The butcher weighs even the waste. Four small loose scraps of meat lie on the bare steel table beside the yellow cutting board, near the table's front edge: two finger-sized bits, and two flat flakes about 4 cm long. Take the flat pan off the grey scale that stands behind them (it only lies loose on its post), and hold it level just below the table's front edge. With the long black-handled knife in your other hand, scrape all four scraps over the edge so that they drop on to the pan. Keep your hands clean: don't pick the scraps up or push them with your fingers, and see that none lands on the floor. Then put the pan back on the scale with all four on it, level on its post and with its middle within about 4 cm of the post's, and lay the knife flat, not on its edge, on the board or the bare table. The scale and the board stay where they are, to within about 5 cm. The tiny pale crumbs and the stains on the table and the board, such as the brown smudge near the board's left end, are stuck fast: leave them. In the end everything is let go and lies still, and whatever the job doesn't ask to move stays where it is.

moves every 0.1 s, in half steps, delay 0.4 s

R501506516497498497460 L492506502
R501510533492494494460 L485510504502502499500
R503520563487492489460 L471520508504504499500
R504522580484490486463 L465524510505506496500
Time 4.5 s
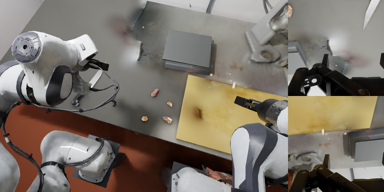C569 R597637298514586549405498530088e536597159 L446643343512589544404499529087e412596197

R504530601478486481472 L454532513507508496500
R505532611475484478481 L449534517509508495500
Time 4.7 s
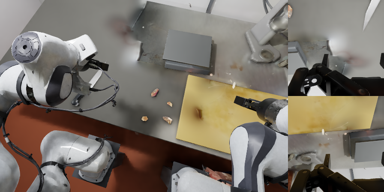C569 R597638301515587547404501528076e537594162 L445644343512589544404499529087e412596197

R507534621473484477490 L439542519509508495500
R510534622473484477500 L435546519509510495500
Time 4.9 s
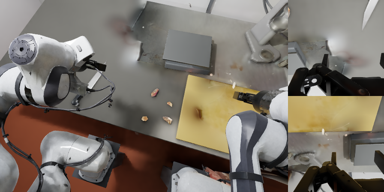C569 R597641309518589542403508524058e540586171 L441646344514588545405500531087e411597196

R509534620474484476500 L431548520509512495500
R507534619474484476500 L431550522511512495500
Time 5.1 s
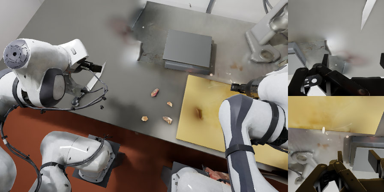C569 R597645320522591535403518516039e544578185 L436650346517587547406500534087e411598196

R502538618476482474500 L433552521511510495500
R500540618477480471500 L435556519509510495500
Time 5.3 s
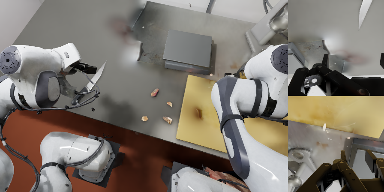C569 R597649333528592527404527507039e548572201 L429655347520585549407501537087e410598196

R492550612484476467500 L440560515510510497500
R487556608490474465500 L441564513509510495500
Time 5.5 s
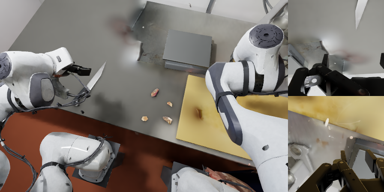C569 R598653342533592523406534500039e551570213 L423658349523583550408501540087e408598197

R475560586498470465500 L450570506509510495500
R470560571507468465500 L455572502509510495500
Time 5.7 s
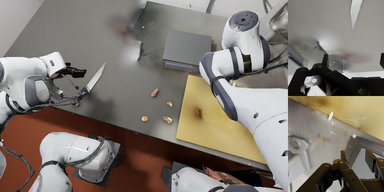C569 R597657355540590517410542489039e556570228 L416664350526581552410501543087e406597199

R463560544515466467500 L463576496508508498500e450516521
R460562528520466469500 L468580490508508498500e451520518
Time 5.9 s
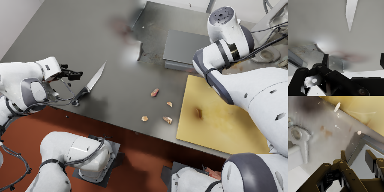C569 R595665369551584518420554475039e561574243 L408672352530578554412501547087e401596203

R458558512523466473500 L481582483505506496500
R455554504526466476500 L486584479505504496500
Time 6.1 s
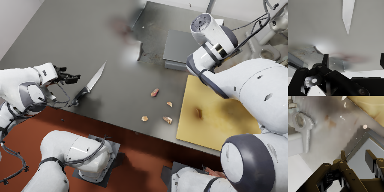C569 R592671377559576526431564466039e563576250 L404680352534576556414501550087e397596205

R452552491531466477500 L490582478504504499500
R452552485531466479500 L490580480506504498500
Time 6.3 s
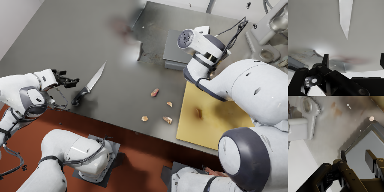C569 R587678380563567538444574463039e562577252 L401688350536574556415501553087e392598207

R453550480532466481500 L492572486
R451550481532466481500 L491564490504502501500
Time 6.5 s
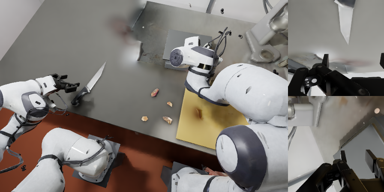C569 R582683381563557552456582464039e561578254 L399697348538573557416501554087e389600209

R449550481534466480500 L495554497e462522525
R446552480532466481500 L496550499
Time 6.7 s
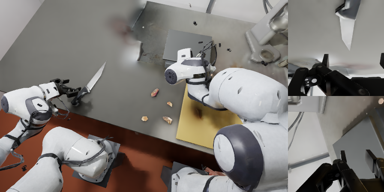C569 R577689379560545566467589468039e560578255 L398705345539572557417501556087e385602210

R451550483530466481500 L499536502
R456548485531468483500 L499526502
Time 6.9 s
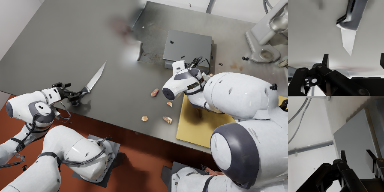C569 R572694377554533578478594475039e559580258 L398712344540571558417500556087e381604213

R475540515523476487500 L498512501
R491534542514484492500 L498506501
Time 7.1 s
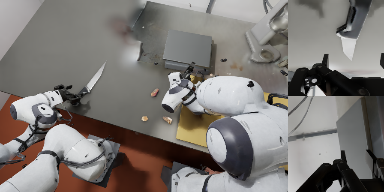C569 R566699375545520587488598484039e558583263 L397717343540571558417500557087e378605215

R508516556505494496500
R511510545e482518518
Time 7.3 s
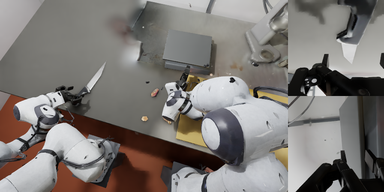C569 R561704373535507593496600494039e558589270 L398720344540571558417500556087e375607217

R504506520e477506507
R498502507
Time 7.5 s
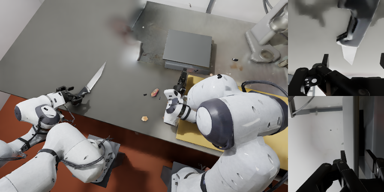C569 R560708376530501596499600499039e558594276 L397721344540571558417500556087e375607218

hold
R504502499
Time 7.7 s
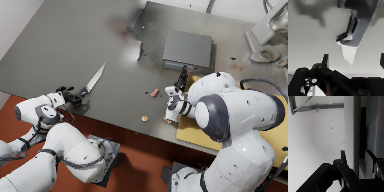C569 R561709381529500596500600500039e558597278 L397721344540571558417500556087e375607218

hold
hold
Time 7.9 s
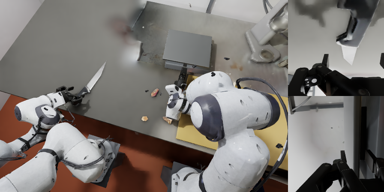C569 R560709382529500596500600500039e556597278 L397721344540571558417500556087e375607218

hold
hold
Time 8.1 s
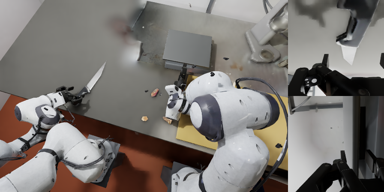C569 R561709382529500596500600500039e556597278 L397721344540571558417500556087e375607218

R505504509 L499512498
R510508520 L499524498
R513510532 L502536499
R512510534e482514511 L502540501
R510504537e476512509 L500538500
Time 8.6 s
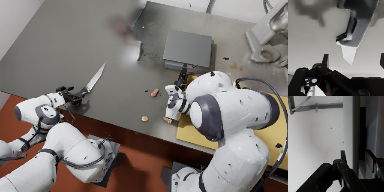C569 R561709382529500596500600500039e556597279 L397721344540571558417500556087e374607218

R506500536 L498534501
R509500533 L498530499
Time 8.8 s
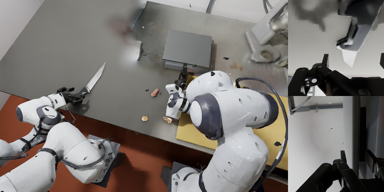C569 R563710385529500596500600500039e556599280 L397725343540571558417500556087e372609220

R514504527 L498528499
R505502517500500500462e480506504 L500516500500502500460
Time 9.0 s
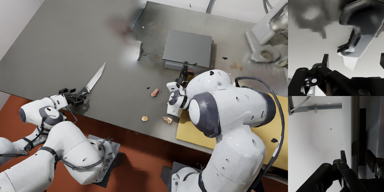C569 R564711389529500596500600500039e555600281 L398729343540571558417500556087e369611223

R500502506500500500462e471504500 L501506502500502500460
R496500501500500500464 L501500502500500500460
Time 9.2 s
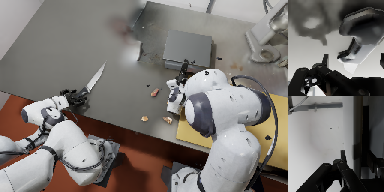C569 R565711393529500596500600500039e554601282 L398733343540571558417500556087e367613225

R500500500498500501474 L500498500500500500460
R506500500498500501483 L500498500500500500460
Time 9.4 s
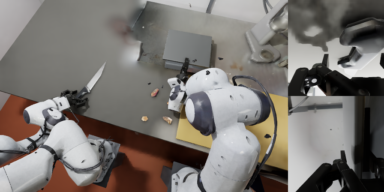C569 R566711395529500596500600500036e553602282 L398735343540571558418500557084e366614226

R504500501500500500485 L500498500499500498460
R502498499500500500485 L500498500499500498460
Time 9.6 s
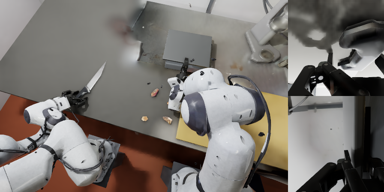C569 R564711395529499596500600501017e551602282 L398735343540571558418500557064e366614226

R502498499500500500485 L500498500500500500460
hold
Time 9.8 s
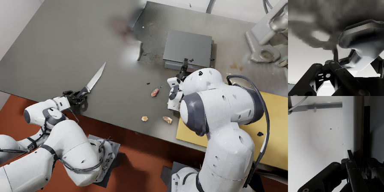C569 R565711395529500596500600500016e551602282 L398735343540571558418500557057e366614226

hold
hold
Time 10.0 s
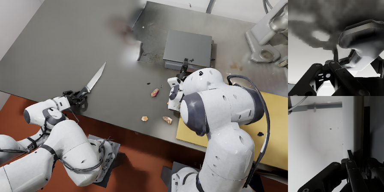C569 R565711395529500596500600500016e551602282 L398735343541571558418500557057e366614226

hold
hold
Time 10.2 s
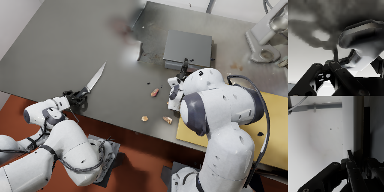C569 R565711395529500596500600500016e551602282 L397735343540571558418500557057e366614226

hold
hold
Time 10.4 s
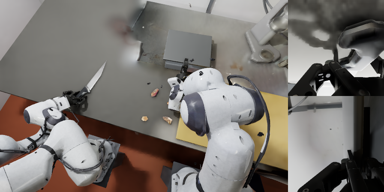C569 R565711395529500596500600500016e551602282 L398735343540571558418500557057e366614226

R498482501 L500490500
R498464501504500499490 L501480502
R495444491506500498490 L502464499
R490438480508500498490e480464466 L504456499
R476458444506502498490e471462463 L504440501
R462478417 L505432503
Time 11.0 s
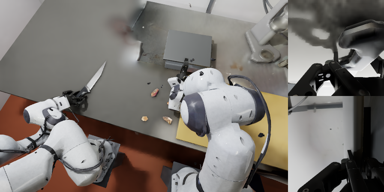C569 R565708395529500596500600501016e551600281 L398733344540571558418500557057e367613225

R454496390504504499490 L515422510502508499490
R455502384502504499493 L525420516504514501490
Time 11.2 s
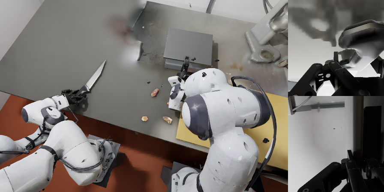C569 R565702393528498596500600502016e550596277 L398728344540571558418500557057e369610223

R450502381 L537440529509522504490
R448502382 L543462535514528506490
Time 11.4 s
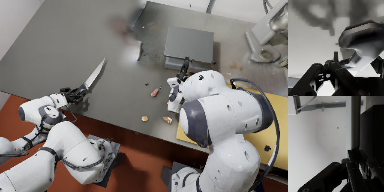C569 R560700385529496596500600504008e547593273 L398721345540571558418499557057e374607219

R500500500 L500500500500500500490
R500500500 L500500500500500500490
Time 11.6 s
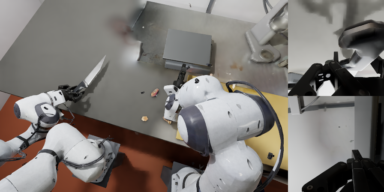C569 R556700373530496595501600504000e544590270 L401713346543570557421498562057e377606216

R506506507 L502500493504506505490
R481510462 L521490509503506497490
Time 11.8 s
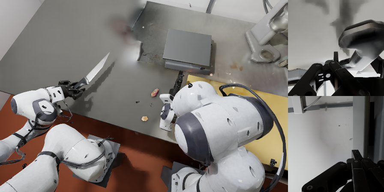C569 R551700363530496595501600504000e542588267 L405709348545569556426494567057e377606214

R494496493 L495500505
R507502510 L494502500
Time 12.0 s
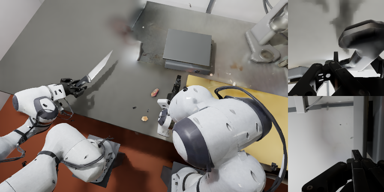C569 R551699362530495595500600505000e541587266 L405709349546569556426494568057e376608216

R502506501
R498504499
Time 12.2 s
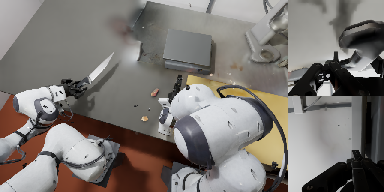C569 R549700359530495595501600505000e542587266 L407709349547569556429492570057e376607215

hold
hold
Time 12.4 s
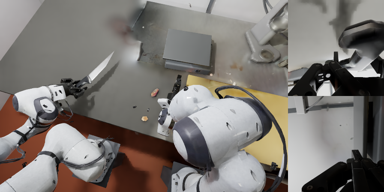C569 R550699360531495595501600505000e541587266 L407709349547569555428493570057e376607215

hold
hold
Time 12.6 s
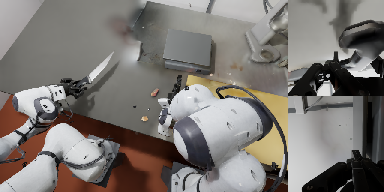C569 R550700360530495595501600505000e541587266 L407709349547569555428493569057e376607215

hold
hold
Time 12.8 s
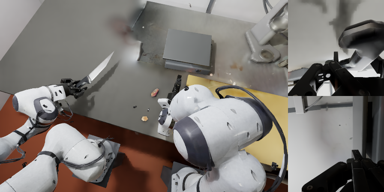C569 R550700360530495595501600505000e541587266 L406709349547569556428493569057e376608215

R508508514498498501534
R514514527498498501534
R527526551496498501531
R533534564496498501522
R537536573496496501514
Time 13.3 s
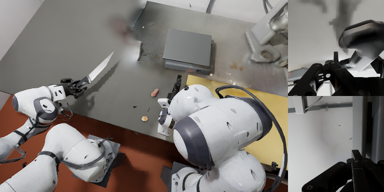C569 R550700361530496595501600504003e542588267 L406709349547569556428493569057e376608215

R538534575496496501505
R528524569
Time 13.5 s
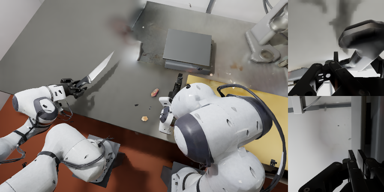C569 R553703365530497595501600503021e543590269 L406709349547569556428493570057e376608215

R519512567e491526521
R511506553e485520515
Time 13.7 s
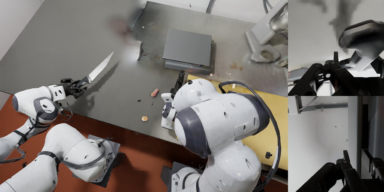C569 R556705371530498596500600502032e544592272 L406709349547569556428493570057e376608215

R508502543
R508502535
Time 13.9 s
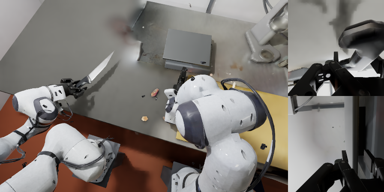C569 R561709380529499596500600501034e546596277 L406709349547569556428493570057e376608215

R512502536
R510502537
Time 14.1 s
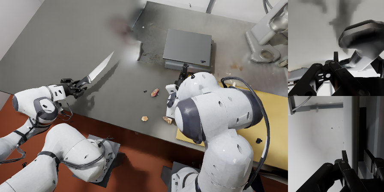C569 R562710386529499596500600501034e545599279 L406709349547569556428493570057e376608215

R507500533e483514507
R504502520500498500466e476510503
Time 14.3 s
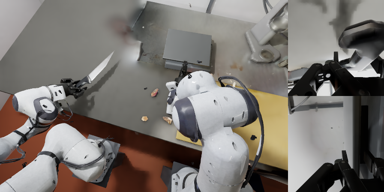C569 R563710390529499596500600501034e545600280 L406709349547569556428493570057e376608215

R498502507500498500466
R499502498500500500469
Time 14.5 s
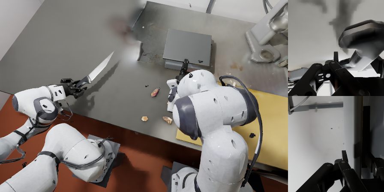C569 R564710393529499596500600501034e545601281 L406709349547569556428493570057e376608215

R504498499500500500478
R502496499500500500485
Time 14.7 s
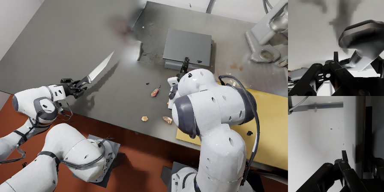C569 R565710396528500596500600501032e544603281 L406709349547569556428493570057e376608215

R500496500500500500485
R500496500500500500485
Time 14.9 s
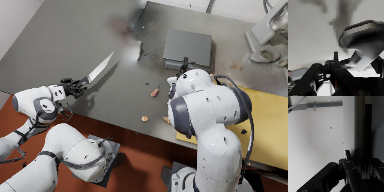C569 R565711396528500596500600500016e542603281 L406709349547569556428493570057e376608215

hold
hold
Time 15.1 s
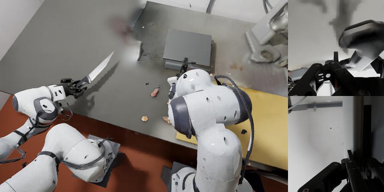C569 R565711396528500596500600500016e542603281 L406709349547569556428493570057e376608215

hold
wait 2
R500484500504500499490
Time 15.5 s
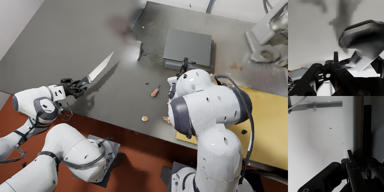C569 R565711396528500596500600500016e542603281 L406709349547569556428493570057e376608215

R500470500
R500462500506500498490
R500460500508500498490
R499476502e485496492
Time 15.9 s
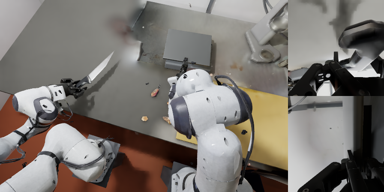C569 R565710396528499596500600501016e542602281 L406709349547569556428493570057e376608215

R498492501e484500496
hold
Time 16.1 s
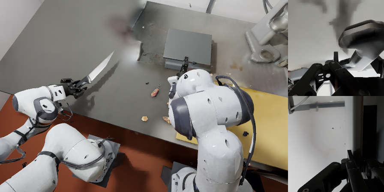C569 R565706396528498596500600502016e543601280 L406709349547569556428493570057e376608215

hold
R503500503
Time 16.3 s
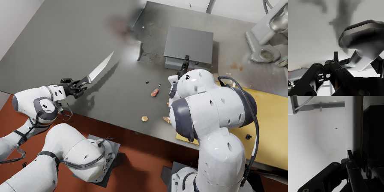C569 R565703396528496596501600504016e542600279 L406709349547569556428493570057e376608215

hold
hold
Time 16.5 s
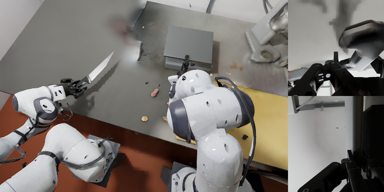C569 R564703396528496596501600504016e541600278 L406709349547569556428493570057e376608215

hold
hold
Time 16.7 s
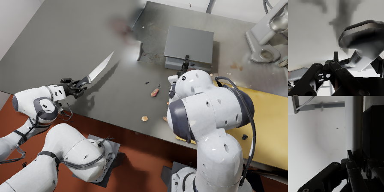C569 R565703396528496596501600504016e541600279 L406709349547569556428493570057e376608215

hold
hold
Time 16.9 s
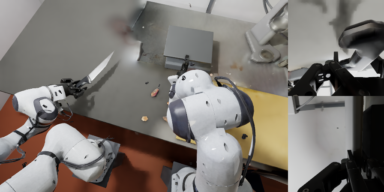C569 R565704396528495596501600504016e541600279 L406709349547569556428493570057e376608215

R494496485 L497500503
R488494472 L495500505
R476488446 L497500505
R471486433500502500490
R467486420
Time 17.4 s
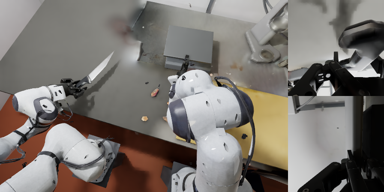C569 R565703396528495596501600505016e541600278 L406709349547569556428493569057e376608215

R465486414500504500490
R462488405e477468455 L506500507502504501490
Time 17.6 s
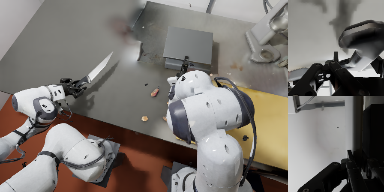C569 R563703391528495596501600505016e540598276 L406709350547569556429492570057e376608215

R459490399e477470455 L512500511505508503490
R452496389500502500490 L517502516505512503490
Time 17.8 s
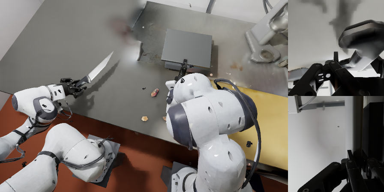C569 R559702383528496596501600504016e539594273 L406709350547569555429493570057e375608215

R452496383 L519502517507514502490
R451496379500504500490 L527502521509518504490e469532517
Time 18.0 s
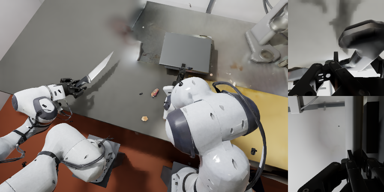C569 R555701374530496595501600504016e537591269 L406709350547569555429492570057e375608216

R449496379501504498490 L530504525510522506490
R452498381 L535506529510526507490
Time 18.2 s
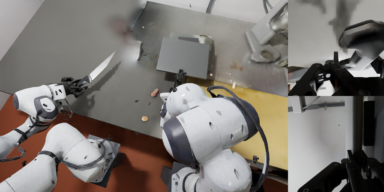C569 R550701363530496595501600504016e534588264 L408709352549568555432490573057e373609217

R452498381502504499490 L538504533513528509490
R453496380 L543504535514530506490
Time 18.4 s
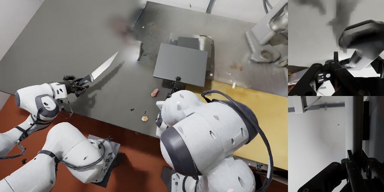C569 R545701350530496595500600504016e532586260 L411709354551567554438486577057e370612219

R452494381 L543506534514530506490
R450496381500502500490 L539506535514530506490
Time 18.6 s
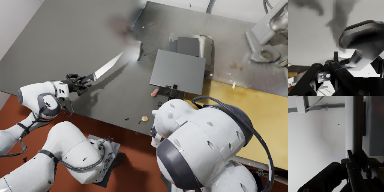C569 R539701338531496595501600504016e528585256 L415709356555566551446481582057e367615223

R453498380 L543504534513530509490
R452500381 L543504535513530509490
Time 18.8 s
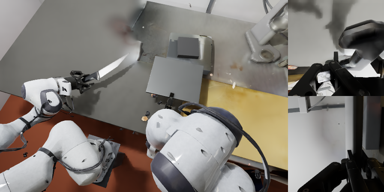C569 R534701325533496594501600504016e524585252 L420709360559565549456475586057e363618228

R453502380502504499490 L541506536515530508490e476540555
R453504380 L541506536514530506490e477546552
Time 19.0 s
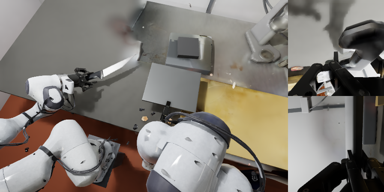C569 R529701313533496594501600504016e520585247 L424710363562564545467469589057e360622233

R452502381 L540506532514530506490
R454502382 L538504533513530509490
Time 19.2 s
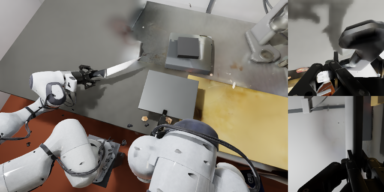C569 R525701304533496594501600503016e517585243 L428710366565564542475465590057e358624237

R456502382 L541502536513530509490
R454506382 L544502537514530506490
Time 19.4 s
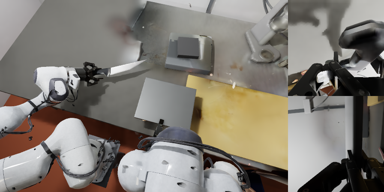C569 R518702288534496594500600504016e511587238 L434711371568563537490458590057e355629245

R453508380 L541504536514530506490
R454514382 L541504534515530508490
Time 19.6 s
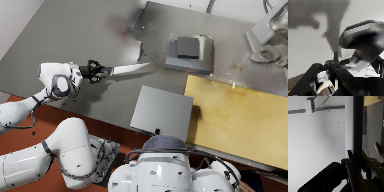C569 R514702279534496594500600504016e507589234 L437712373570563534498454589057e354632249

R456516382 L539502535513530509490
R456520382 L541502536513530509490
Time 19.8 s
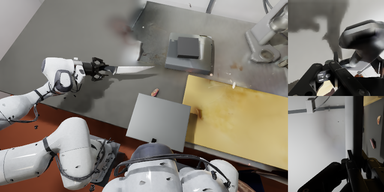C569 R508703264534496594500600504016e501593229 L444712378572564528513449585057e353635258

R456520382501504498490 L540502537512530507490
R460530395 L536502531512526507490
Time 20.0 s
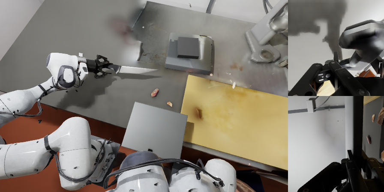C569 R503704251534496594500600504016e496598225 L448713381573564523524445580057e353638265

R464540408 L531500529512524505490
R481556447 L523500523510518506490
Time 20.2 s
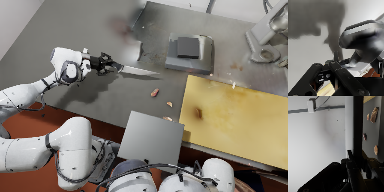C569 R498707239534496594500600504016e491604220 L453713384573566518534442574057e354639272

R492562473 L518500520507514504490
R499552496e485542477 L516498514505512505490
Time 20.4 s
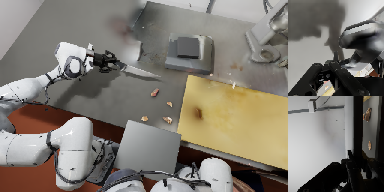C569 R493710227535497594501600503016e487610214 L457714388573567513543439567057e356641278

R498542499e493528481 L516498512505512503490
R499516496 L507498509502506501490
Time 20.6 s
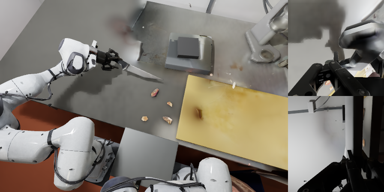C569 R491716220535496594501600504016e484617210 L460714390573568510549438561057e357642282

R500504494 L499498504e503492503
R501498498 L496496499e499488498
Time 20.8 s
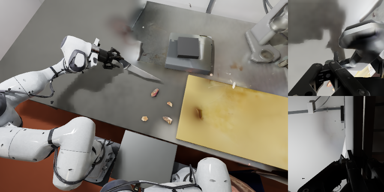C569 R491722220536496593501600504016e482622208 L462714391572568509552437558057e358643286

R502496499 L498496499
R502496499 L499496498
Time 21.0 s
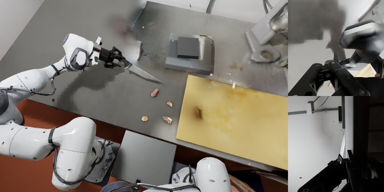C569 R491724220536496593501600504016e481624206 L463714393572569507554437556057e359643287

R502496499
hold
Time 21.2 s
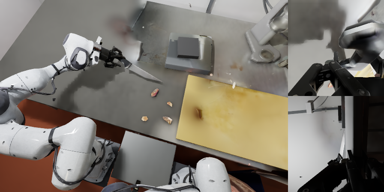C569 R490725220536496593501600504016e481625206 L463714392572569507554437556057e359643287

hold
hold
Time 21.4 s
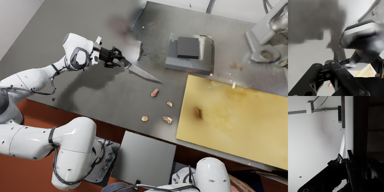C569 R490724220536495593501600504016e481625206 L463714392572569507554437556057e359642287

hold
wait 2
R500518500 L502510499
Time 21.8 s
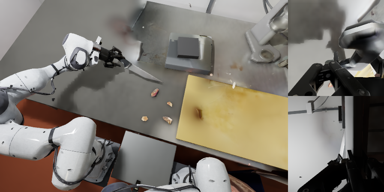C569 R491724220536495593502600504016e481624206 L463714392572569507554437556057e359642287

R500536500 L502520499
R498568501 L502530499
R498582499 L504532501
R497588497 L504532501
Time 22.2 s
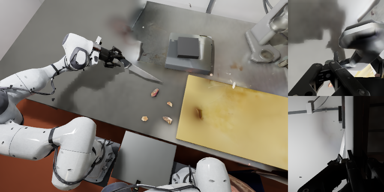C569 R491724220536496593502600504016e481625206 L463714392572569507554437556057e359642287

R495586497 L502532501
R499570511 L501528502
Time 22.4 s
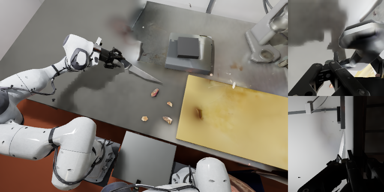C569 R491730220536496593502600504016e480630205 L463717392572569507554437556057e359642288

R503556524501502502490 L501526502e505498511
R510528543 L502518499e504488507
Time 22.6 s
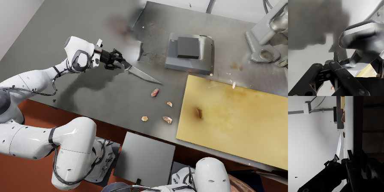C569 R491737220536496593502600504016e479635204 L463719391572569507554437556057e359643288

R513510554e498488515 L501510496502500501490
R517500553e498480515 L500504492503498503490
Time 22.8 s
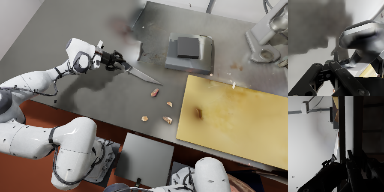C569 R491748220536495593502600504016e478643202 L463723391572569507554437556057e359645289

R513500544 L497508488503496503490
R505502519 L498508492
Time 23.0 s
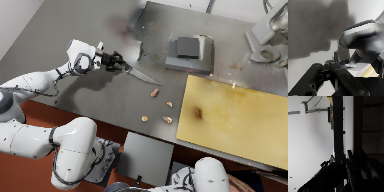C569 R492751224537496593501600504016e477646204 L463725391572569508554437556057e360644289

R502504508 L499504498
hold
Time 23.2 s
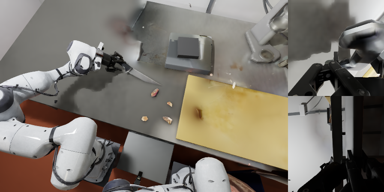C569 R494751230537495593501600504016e477644205 L463725391572569509554437555057e360643289

hold
hold
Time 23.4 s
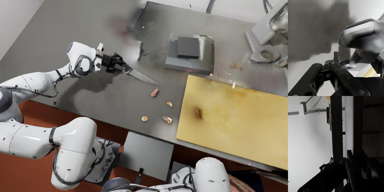C569 R495750233537496593502600504016e477643207 L463726389571569510554436555057e359642288

hold
hold
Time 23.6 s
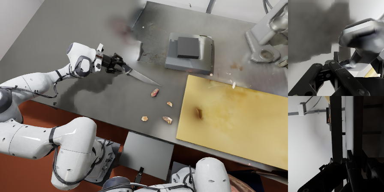C569 R495751233537496593501600504016e477643207 L463726389571569510554437555057e359642288

hold
hold
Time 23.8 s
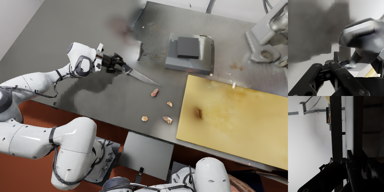C569 R495751233537496593501600504016e477643207 L463726390571570510554437555057e359642288

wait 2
L503502482
L505502467
L503500451502498501490
L498498451
L493500440
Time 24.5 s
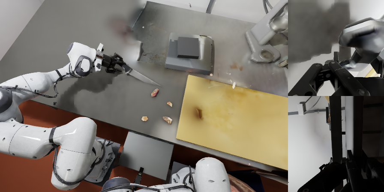C569 R495751233537496593501600504016e477643207 L463726389571570510555437555057e359642288

L492500434
L486498427502502499490
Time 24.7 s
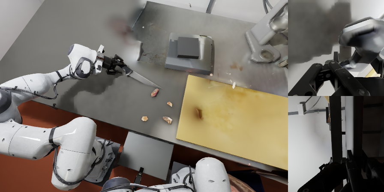C569 R495751233537496593501600504016e477643207 L464726384571570510555437555057e358640286

L484496423
L484498423502504501490
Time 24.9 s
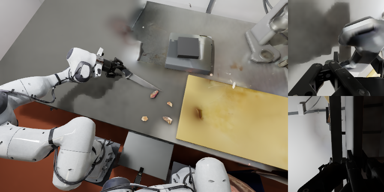C569 R495751233537496593501600504016e477643207 L463726379570571510555437555057e357639281

L486498423502506501490
L488498422502508499490e492494427
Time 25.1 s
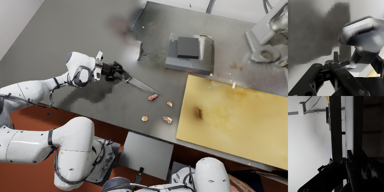C569 R495751233537496593501600504016e477643207 L462727371570571510555437555057e356637276

L488498422502508499490e493498425
L488496422502508499490
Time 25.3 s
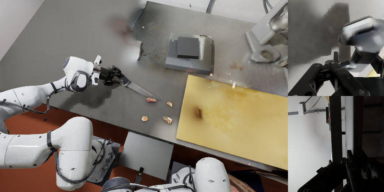C569 R495751233537496593501600504016e477643207 L460727363570571509557437553057e355635269

L488496422502510499490
L488498422500510500490
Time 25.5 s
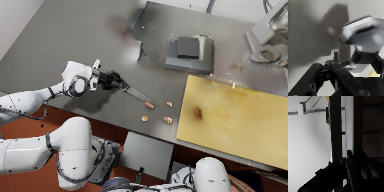C569 R495751233537496593501600504016e477643207 L459727355570571508559437551057e354634262

L489496424500510500490
L491496424502512499490
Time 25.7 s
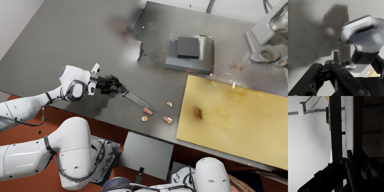C569 R495751233537496593501600504016e477643207 L458726347570571506560437549057e354633255

L489496424502512499490e519496413
L489496426502510499490e524498410
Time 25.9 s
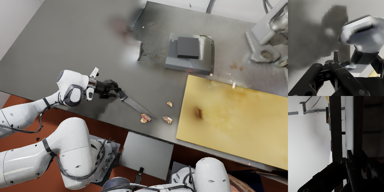C569 R495751233537496593501600504016e477643207 L456727339570572503562437547057e354631247

L490494428502510499490
L496486451502506499490
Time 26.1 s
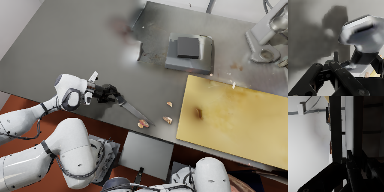C569 R495751233537496593501600504016e477643207 L455727331570572500565437544057e356630240

L499478473502504499490
L502464493e512514463
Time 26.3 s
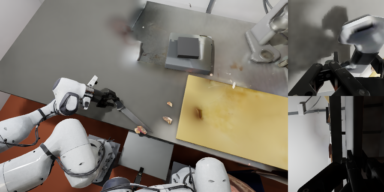C569 R495751233537496593501600504016e477643207 L454727323569572497567438541057e358629231

L503456497498502499490e510524464
L517450522
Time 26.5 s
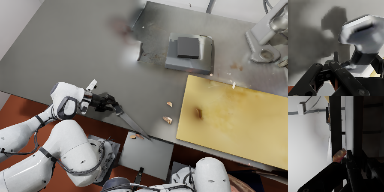C569 R495751233537496593501600504016e477643207 L453726317569572496568437539057e360628224

L533450543499498496490
L558470579499494498490
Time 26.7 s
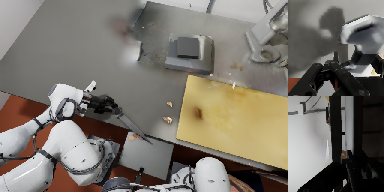C569 R495751233537496593501600504016e477643207 L453723316569572495568438538057e362629220

L571490604498490499490
L581500616499490498490
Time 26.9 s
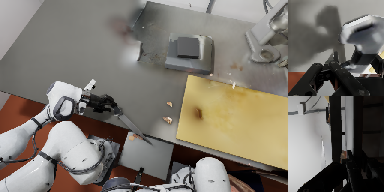C569 R495751233537496593501600504016e477643207 L453718317569572495568437539057e362631219

L578500615500490500490e479526676
L573498612500488500490e500524654
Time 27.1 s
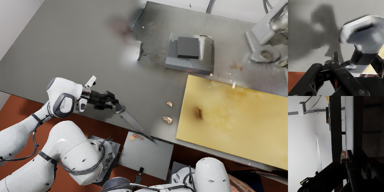C569 R495751233537496593501600504016e477643207 L458714324570572497566437540057e358632228

L570498607499488498490
L569500605501488498490
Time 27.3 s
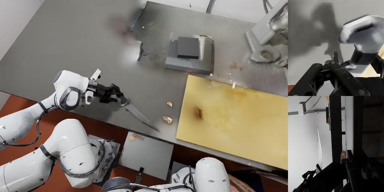C569 R495751233537496593501600504016e477643207 L467714336570571499565437543057e354633246

L569500603502490499490
L554508580500492500490
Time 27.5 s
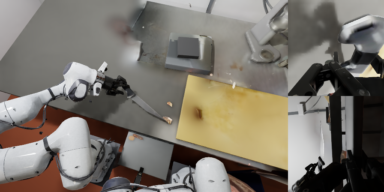C569 R495751233537496593501600504016e477643207 L474714348569572502564438546057e354635264

L541514563500492500490
L521528536
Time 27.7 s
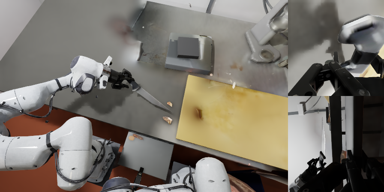C569 R495751233537496593501600504016e477643207 L482714359570571505561437548057e357636278

L509538518
L504542505
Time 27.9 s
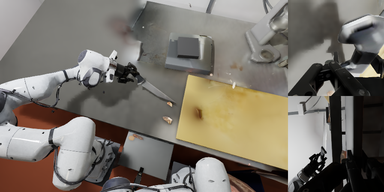C569 R495751233537496593501600504016e477643207 L488714368569572506560437550057e361637288

L503538503
L502520501
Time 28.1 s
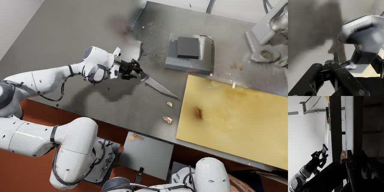C569 R495751233537496593501600504016e477643207 L491717373569572508559437551057e363637294

L502504501
L501496502
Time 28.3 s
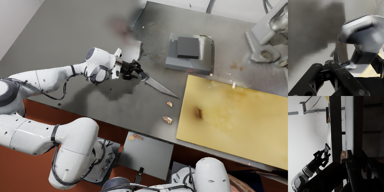C569 R495751233537496593501600504016e477643207 L491722373569572508559438551057e364639296

hold
hold
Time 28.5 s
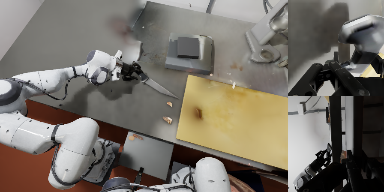C569 R495751233537496593501600504016e477643207 L491725373569572508559437551057e365640297

L498502492502496499490
L496508485502494501490
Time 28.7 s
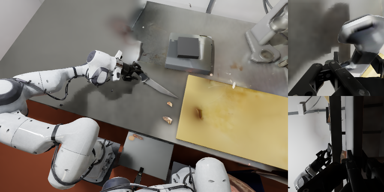C569 R495751233537496593501600504016e477643207 L491725373569572508559437551057e365641297

L493510477503496503490
L493506477503498503490
L491502461502502501490
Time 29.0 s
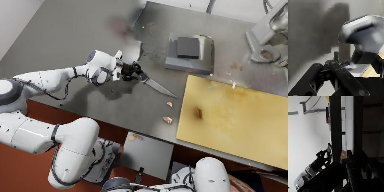C569 R495751233537496593501600504016e477643207 L491725373569572509558437551057e365640297

L487502439502506501490
L483500426502508499490
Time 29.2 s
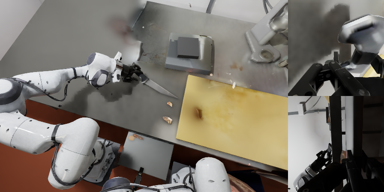C569 R495751233537496593501600504016e477643207 L491726371568572511558437551057e365638297

L481498426502506499490
L484498423502508499490
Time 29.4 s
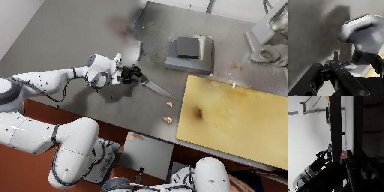C569 R495751233537496593501600504016e477643207 L490726368567573511559437551057e364636295

L484498423502510499490
L483498426500514500490
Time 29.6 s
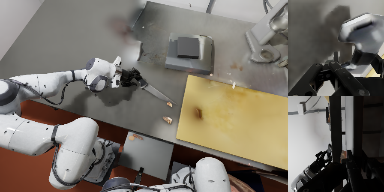C569 R495751233537496593501600504016e477643207 L488726360568573510561437548057e362635291

L481498424500516500490
L481498424500516500490
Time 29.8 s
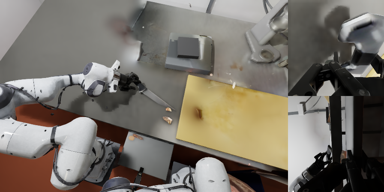C569 R495751233537496593501600504016e477643207 L487726352568573508562437546057e360633286

L479496425502516499490
L475498426502516499490e483504418
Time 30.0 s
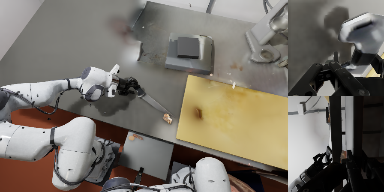C569 R495751233537496593501600504016e477643207 L485726344568573505565437543057e358632281

L473498427500516500490e485506411
L475496432499514498490
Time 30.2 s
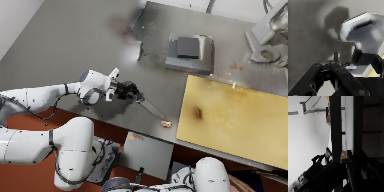C569 R495751233537496593501600504016e477643207 L483726337568573501567437539057e357631275

L478496438499512498490
L488484464502508499490
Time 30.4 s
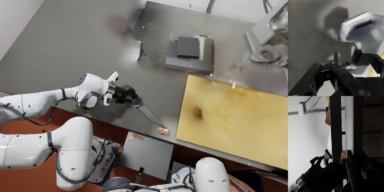C569 R495751233537496593501600504016e477643207 L481726329567574497570437534057e355631267

L496474485
L499460504
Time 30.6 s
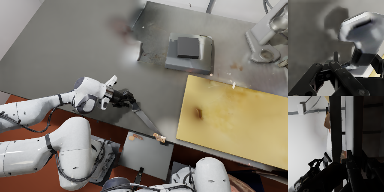C569 R495751233537496593501600504016e477643207 L478726322567574494572437530057e354631258

L496454507e501512460
L466456533498492499490e501522437
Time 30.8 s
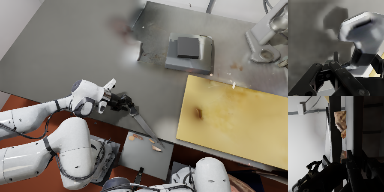C569 R495751233537496593501600504016e477643207 L476726317567574492572437527057e354630252

L441464550497482497490
L425480559499480498490
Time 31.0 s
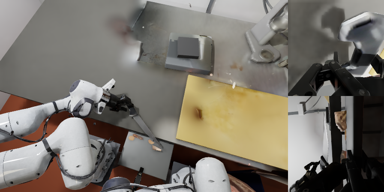C569 R495751233537496593501600504016e477643207 L476722317567574492573437527057e355629248

L436484553500482500490
L456488544500486500490
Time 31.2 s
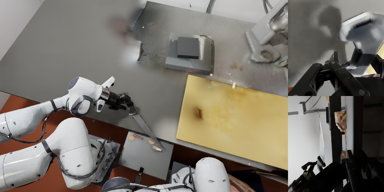C569 R495751233537496593501600504016e477643207 L474717320567574493572437529057e355630243

L468492532499490498490e500520485
L489496512e499520488
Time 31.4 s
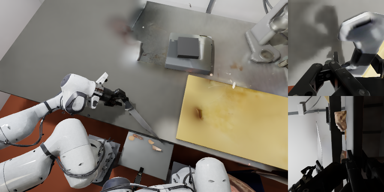C569 R495751233537496593501600504016e477643207 L465715327568574499569437535057e356632237

L497496503
hold
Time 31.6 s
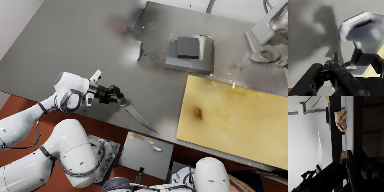C569 R495751233537496593501600504016e477643207 L459714332567574503567437539057e356632234

hold
hold
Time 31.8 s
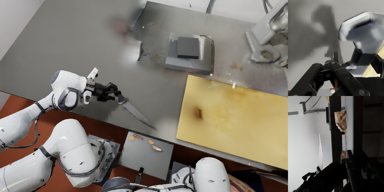C569 R495751233537496593501600504016e477643207 L458714334568573504566437541057e356633233

hold
R496500485 L493498504498496499490
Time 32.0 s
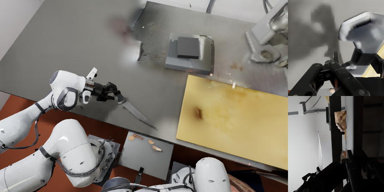C569 R495751233537496593501600504016e477643207 L458714333568573504566437541057e356634232

R491500467 L485500506496490499490
R483500449 L470498513491480496490
R481500441 L463496517488474495490
R484482452 L450496522486468494490
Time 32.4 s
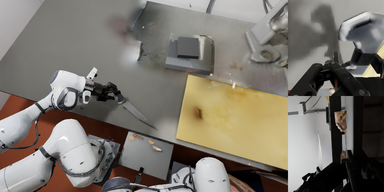C569 R494751232537496593501600504016e477643206 L458714334568573504565437542057e356634232

R490464465 L445498526484462494490
R494434485 L443496527482460495490e512502470
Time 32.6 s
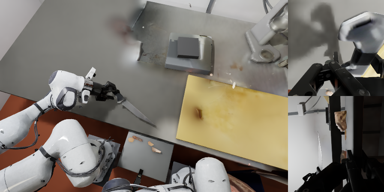C569 R493751227537496593501600504016e477644204 L455713335568573506562438548057e357634230

R499418496 L445496526482460495490e511502472
R503410503 L446496528481462493490
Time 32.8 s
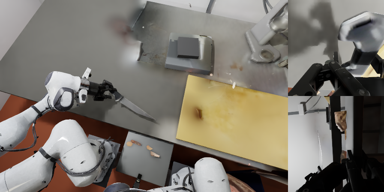C569 R491750221536496593501600504016e478645201 L450713338569572511554439559057e358633227

R503416503e518420505 L445496526483462492490
R502416501e523422500 L448498521482460495490
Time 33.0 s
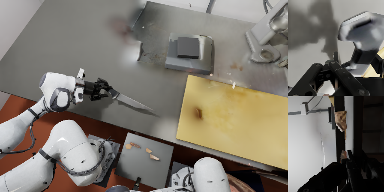C569 R490745219537495593501600505016e478640201 L443713340568571517543443570057e360633224

R501410498 L449498517482460495490
R509408516 L455498509484464494490
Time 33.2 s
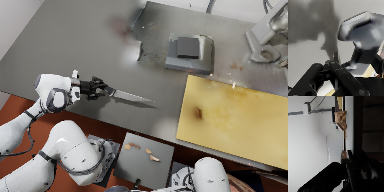C569 R490735220537495593501600504016e479633202 L437712343567571522530447580057e361633221

R516408535 L459498508486466494490
R533436580499498498490 L461500503484466496490
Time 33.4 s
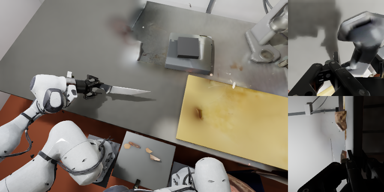C569 R490726220537496593501600504016e482625203 L431712346565571527516452587057e362631220

R544460604 L465502500484468496490
R551484623 L468502497486468496490e518482482
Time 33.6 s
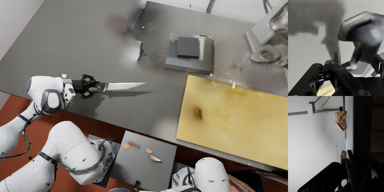C569 R490716220536495593501600505016e485616204 L426712347563571531503458591057e364628218

R550484623 L465502495486468494490e519488478
R547484620e550442536 L466502491486468494490
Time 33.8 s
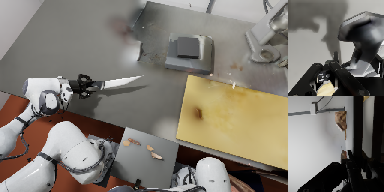C569 R493707227537494593502600505016e489608209 L422712348559572535490463592057e365625217

R548486617498496501490e550448529 L466504489486468496490
R548490617 L468504490486468496490
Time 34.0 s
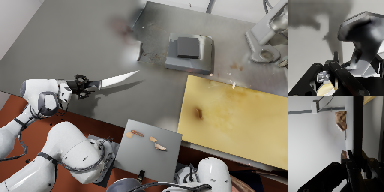C569 R499706240536494593502600505016e493601214 L418712348556573538478469593057e367623215

R549492621 L469502492486468496490
R550496623 L467502493486468496490
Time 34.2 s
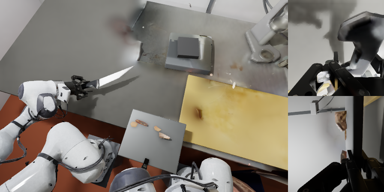C569 R504704253536494593502600505016e497596219 L414713347554574541466475591057e369621214

R547498622 L469502492484468496490
R547498620 L468504490484468496490
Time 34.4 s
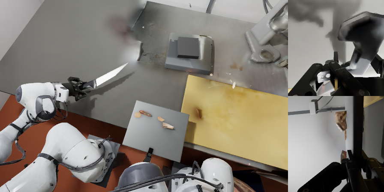C569 R508703262535494593502600506016e501592222 L412713346551575542458479588057e370619213

R547496622 L466504491486468496490e517474501
R551498621 L469514492486470496490e509480510
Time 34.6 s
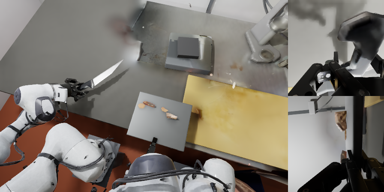C569 R515701278535494593502600506016e506589228 L407714346546577545444486582057e373614213

R548498619 L473524493488472495490
R548500619498496501490 L478542496491482498490
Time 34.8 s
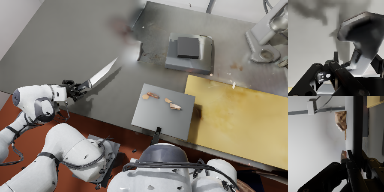C569 R520701290535494594502600506016e509587233 L404714345541579545435491575057e375610214

R549500621 L488554501496490499490
R551500621 L495560504
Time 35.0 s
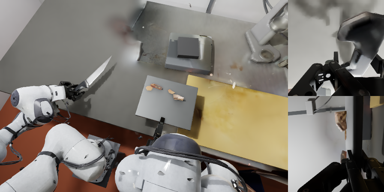C569 R524701300535494593502600506016e512586237 L401715344539580546428495569057e377607215

R549500621498496499490 L497558503
R548502619 L498544501
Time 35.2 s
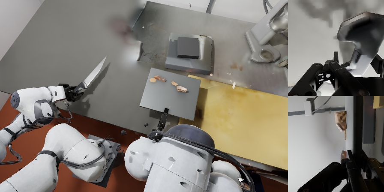C569 R531700316534494594501600506016e517585244 L398719343535582546421499562057e376605218

R550506619 L496530501
R549504621498498501490 L496520499
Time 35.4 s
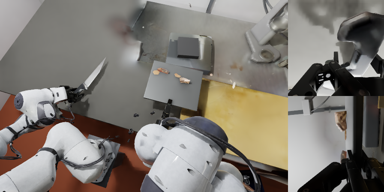C569 R537700328534495594501600506016e521585249 L398725343535582546420501560057e373605224

R545502622e532518547 L496518499
R551502621498496501490e533520549 L500516500
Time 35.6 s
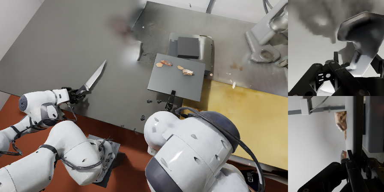C569 R542700341532494594501600505016e525586254 L398730343535582546420501560057e370606229

R553504620 L498516501
R547504615498496499490 L498510501e492510502
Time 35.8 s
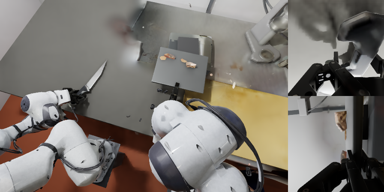C569 R548700353532495594501600505016e528588259 L397732343535582546420501560057e369606231

R539504609 L496504499
R534508590
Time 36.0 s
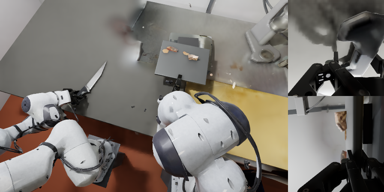C569 R553700366532495595501600505016e531590264 L398733343535582546420501560057e368607233

R532512576498498501490
R517528545
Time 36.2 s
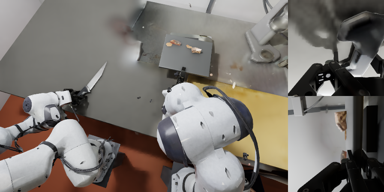C569 R559700378531495595501600505016e533593269 L398734343535582546420500560057e367607233

R510540526
R500540508
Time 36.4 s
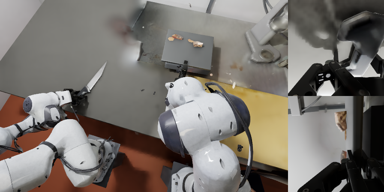C569 R563700388530495595501600505016e534596273 L397735343535582546420500560057e367608233

R499530504
R501518502498500501490
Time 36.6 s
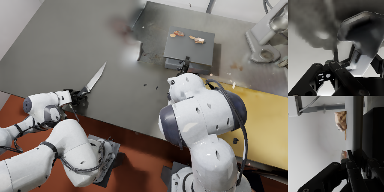C569 R566702394530495595501600505016e534600277 L397735343535582546420500560057e367608233

R501518502e484512502
R501510504e483508499
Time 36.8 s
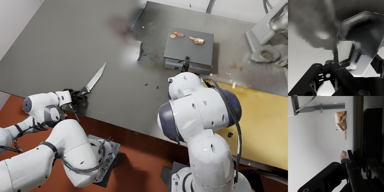C569 R566708394529496596501600504016e534603279 L397735343535582546420501560057e367608233

R499504502
hold
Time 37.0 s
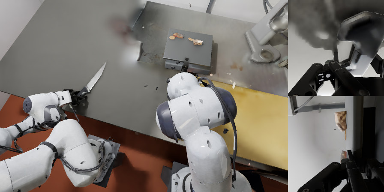C569 R566710394529496596501600504016e533605280 L397735343535582546420501560057e367608233

hold
hold
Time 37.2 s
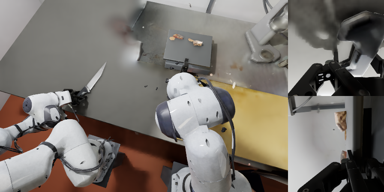C569 R566711395529496596501600504016e532606281 L397735343535582546420501560057e367608233

R502498499494500500520 L500498500500500500530
R502496499490500501520 L500498500500500500530
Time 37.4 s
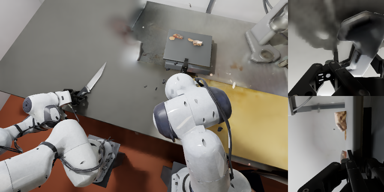C569 R566711395529496596501600504016e531607281 L397735343535582546420501560057e367608233

R501496498492500502520 L500498500500500500530
R499502496496500501511 L502500499500500500523
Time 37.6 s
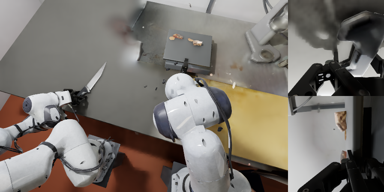C569 R566711395529496596501600504016e531607280 L397735343535582546420501560057e367608233

R495510481 L500488500500500500513
R489508470 L500476500
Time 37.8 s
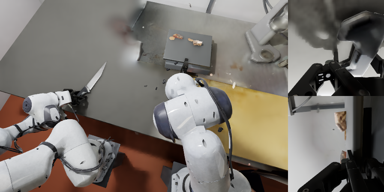C569 R566710395529498596500600502024e532605280 L397734343535582546420500560065e367608232

R484504451 L497460497
R481500441e480480474 L497450497
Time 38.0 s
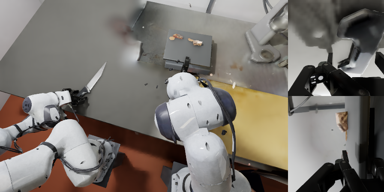C569 R566709395529499596500600501036e532604279 L397734343535582546420500560083e367608232

R480484431e483466463 L498436499
R479470427 L499428498
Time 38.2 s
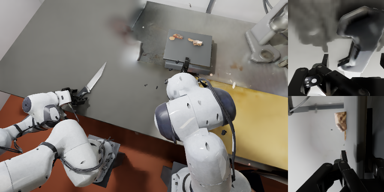C569 R565710392529499596500600501035e532603278 L397732344535582546420500560087e368607230

R480462429 L499432498e537508431
R485466433 L499442496e531514441
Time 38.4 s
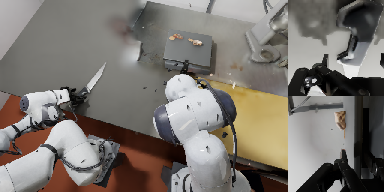C569 R563710387529500596500600500035e530601276 L396727344534582546420500560087e371606225

R486476450 L502458499
R489484462 L502468499
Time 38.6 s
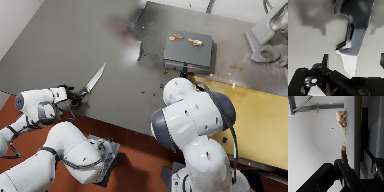C569 R561706380529499596500600501035e529597271 L396720344534582546420500560087e375606219

R495494483 L502484501
R500502494 L502496499
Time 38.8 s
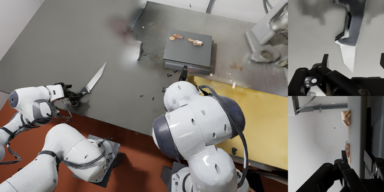C569 R559702373529499596500600501035e530592267 L396713344534582546420500560087e378607213

R502506499
R499506498
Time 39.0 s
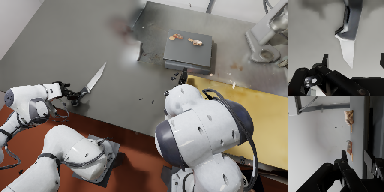C569 R558700369529499596500600501035e531589264 L396710343534582546420500560087e380608210

R499506498
R499506498
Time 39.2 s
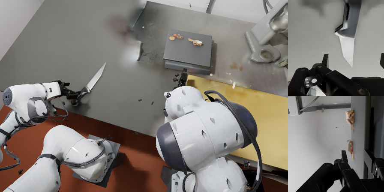C569 R558699369529499596500600501035e532588263 L396709343534582546420500560087e380607209

R498506499
hold
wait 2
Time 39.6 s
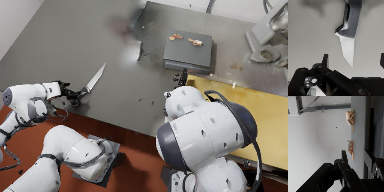C569 R558700368529500596500600501035e531588263 L396709343534582546420500560087e380608209

hold
hold
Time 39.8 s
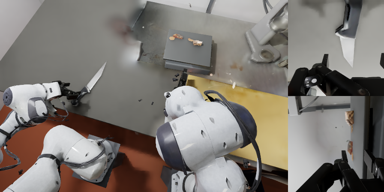C569 R558700368529500596500600500035e531589263 L396709343535582546420500560087e380608209

hold
hold
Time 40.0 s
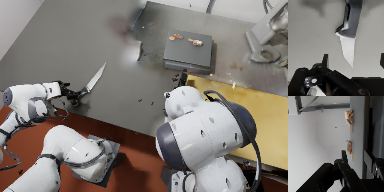C569 R558700368529500596500600500035e531589263 L396709343535582546420500560087e380608209

hold
hold
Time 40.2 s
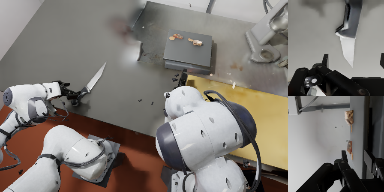C569 R558700368529500596500600500035e531589263 L396709343535582546420500560087e380608209

hold
hold
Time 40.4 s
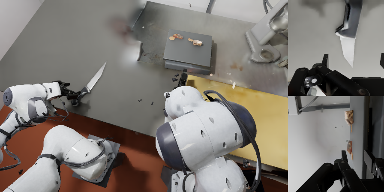C569 R558700368529500596500600500035e531589263 L396709343535582546420500560087e380608209

hold
hold
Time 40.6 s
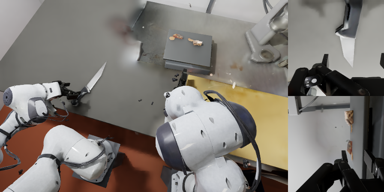C569 R558700368529500596500600500035e531589263 L396709343535582546420500560087e380608209

hold
hold
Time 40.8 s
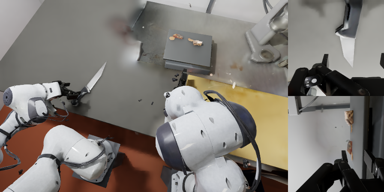C569 R558700368529500596500600500035e531589263 L396709343535582546420500560087e380608209

done
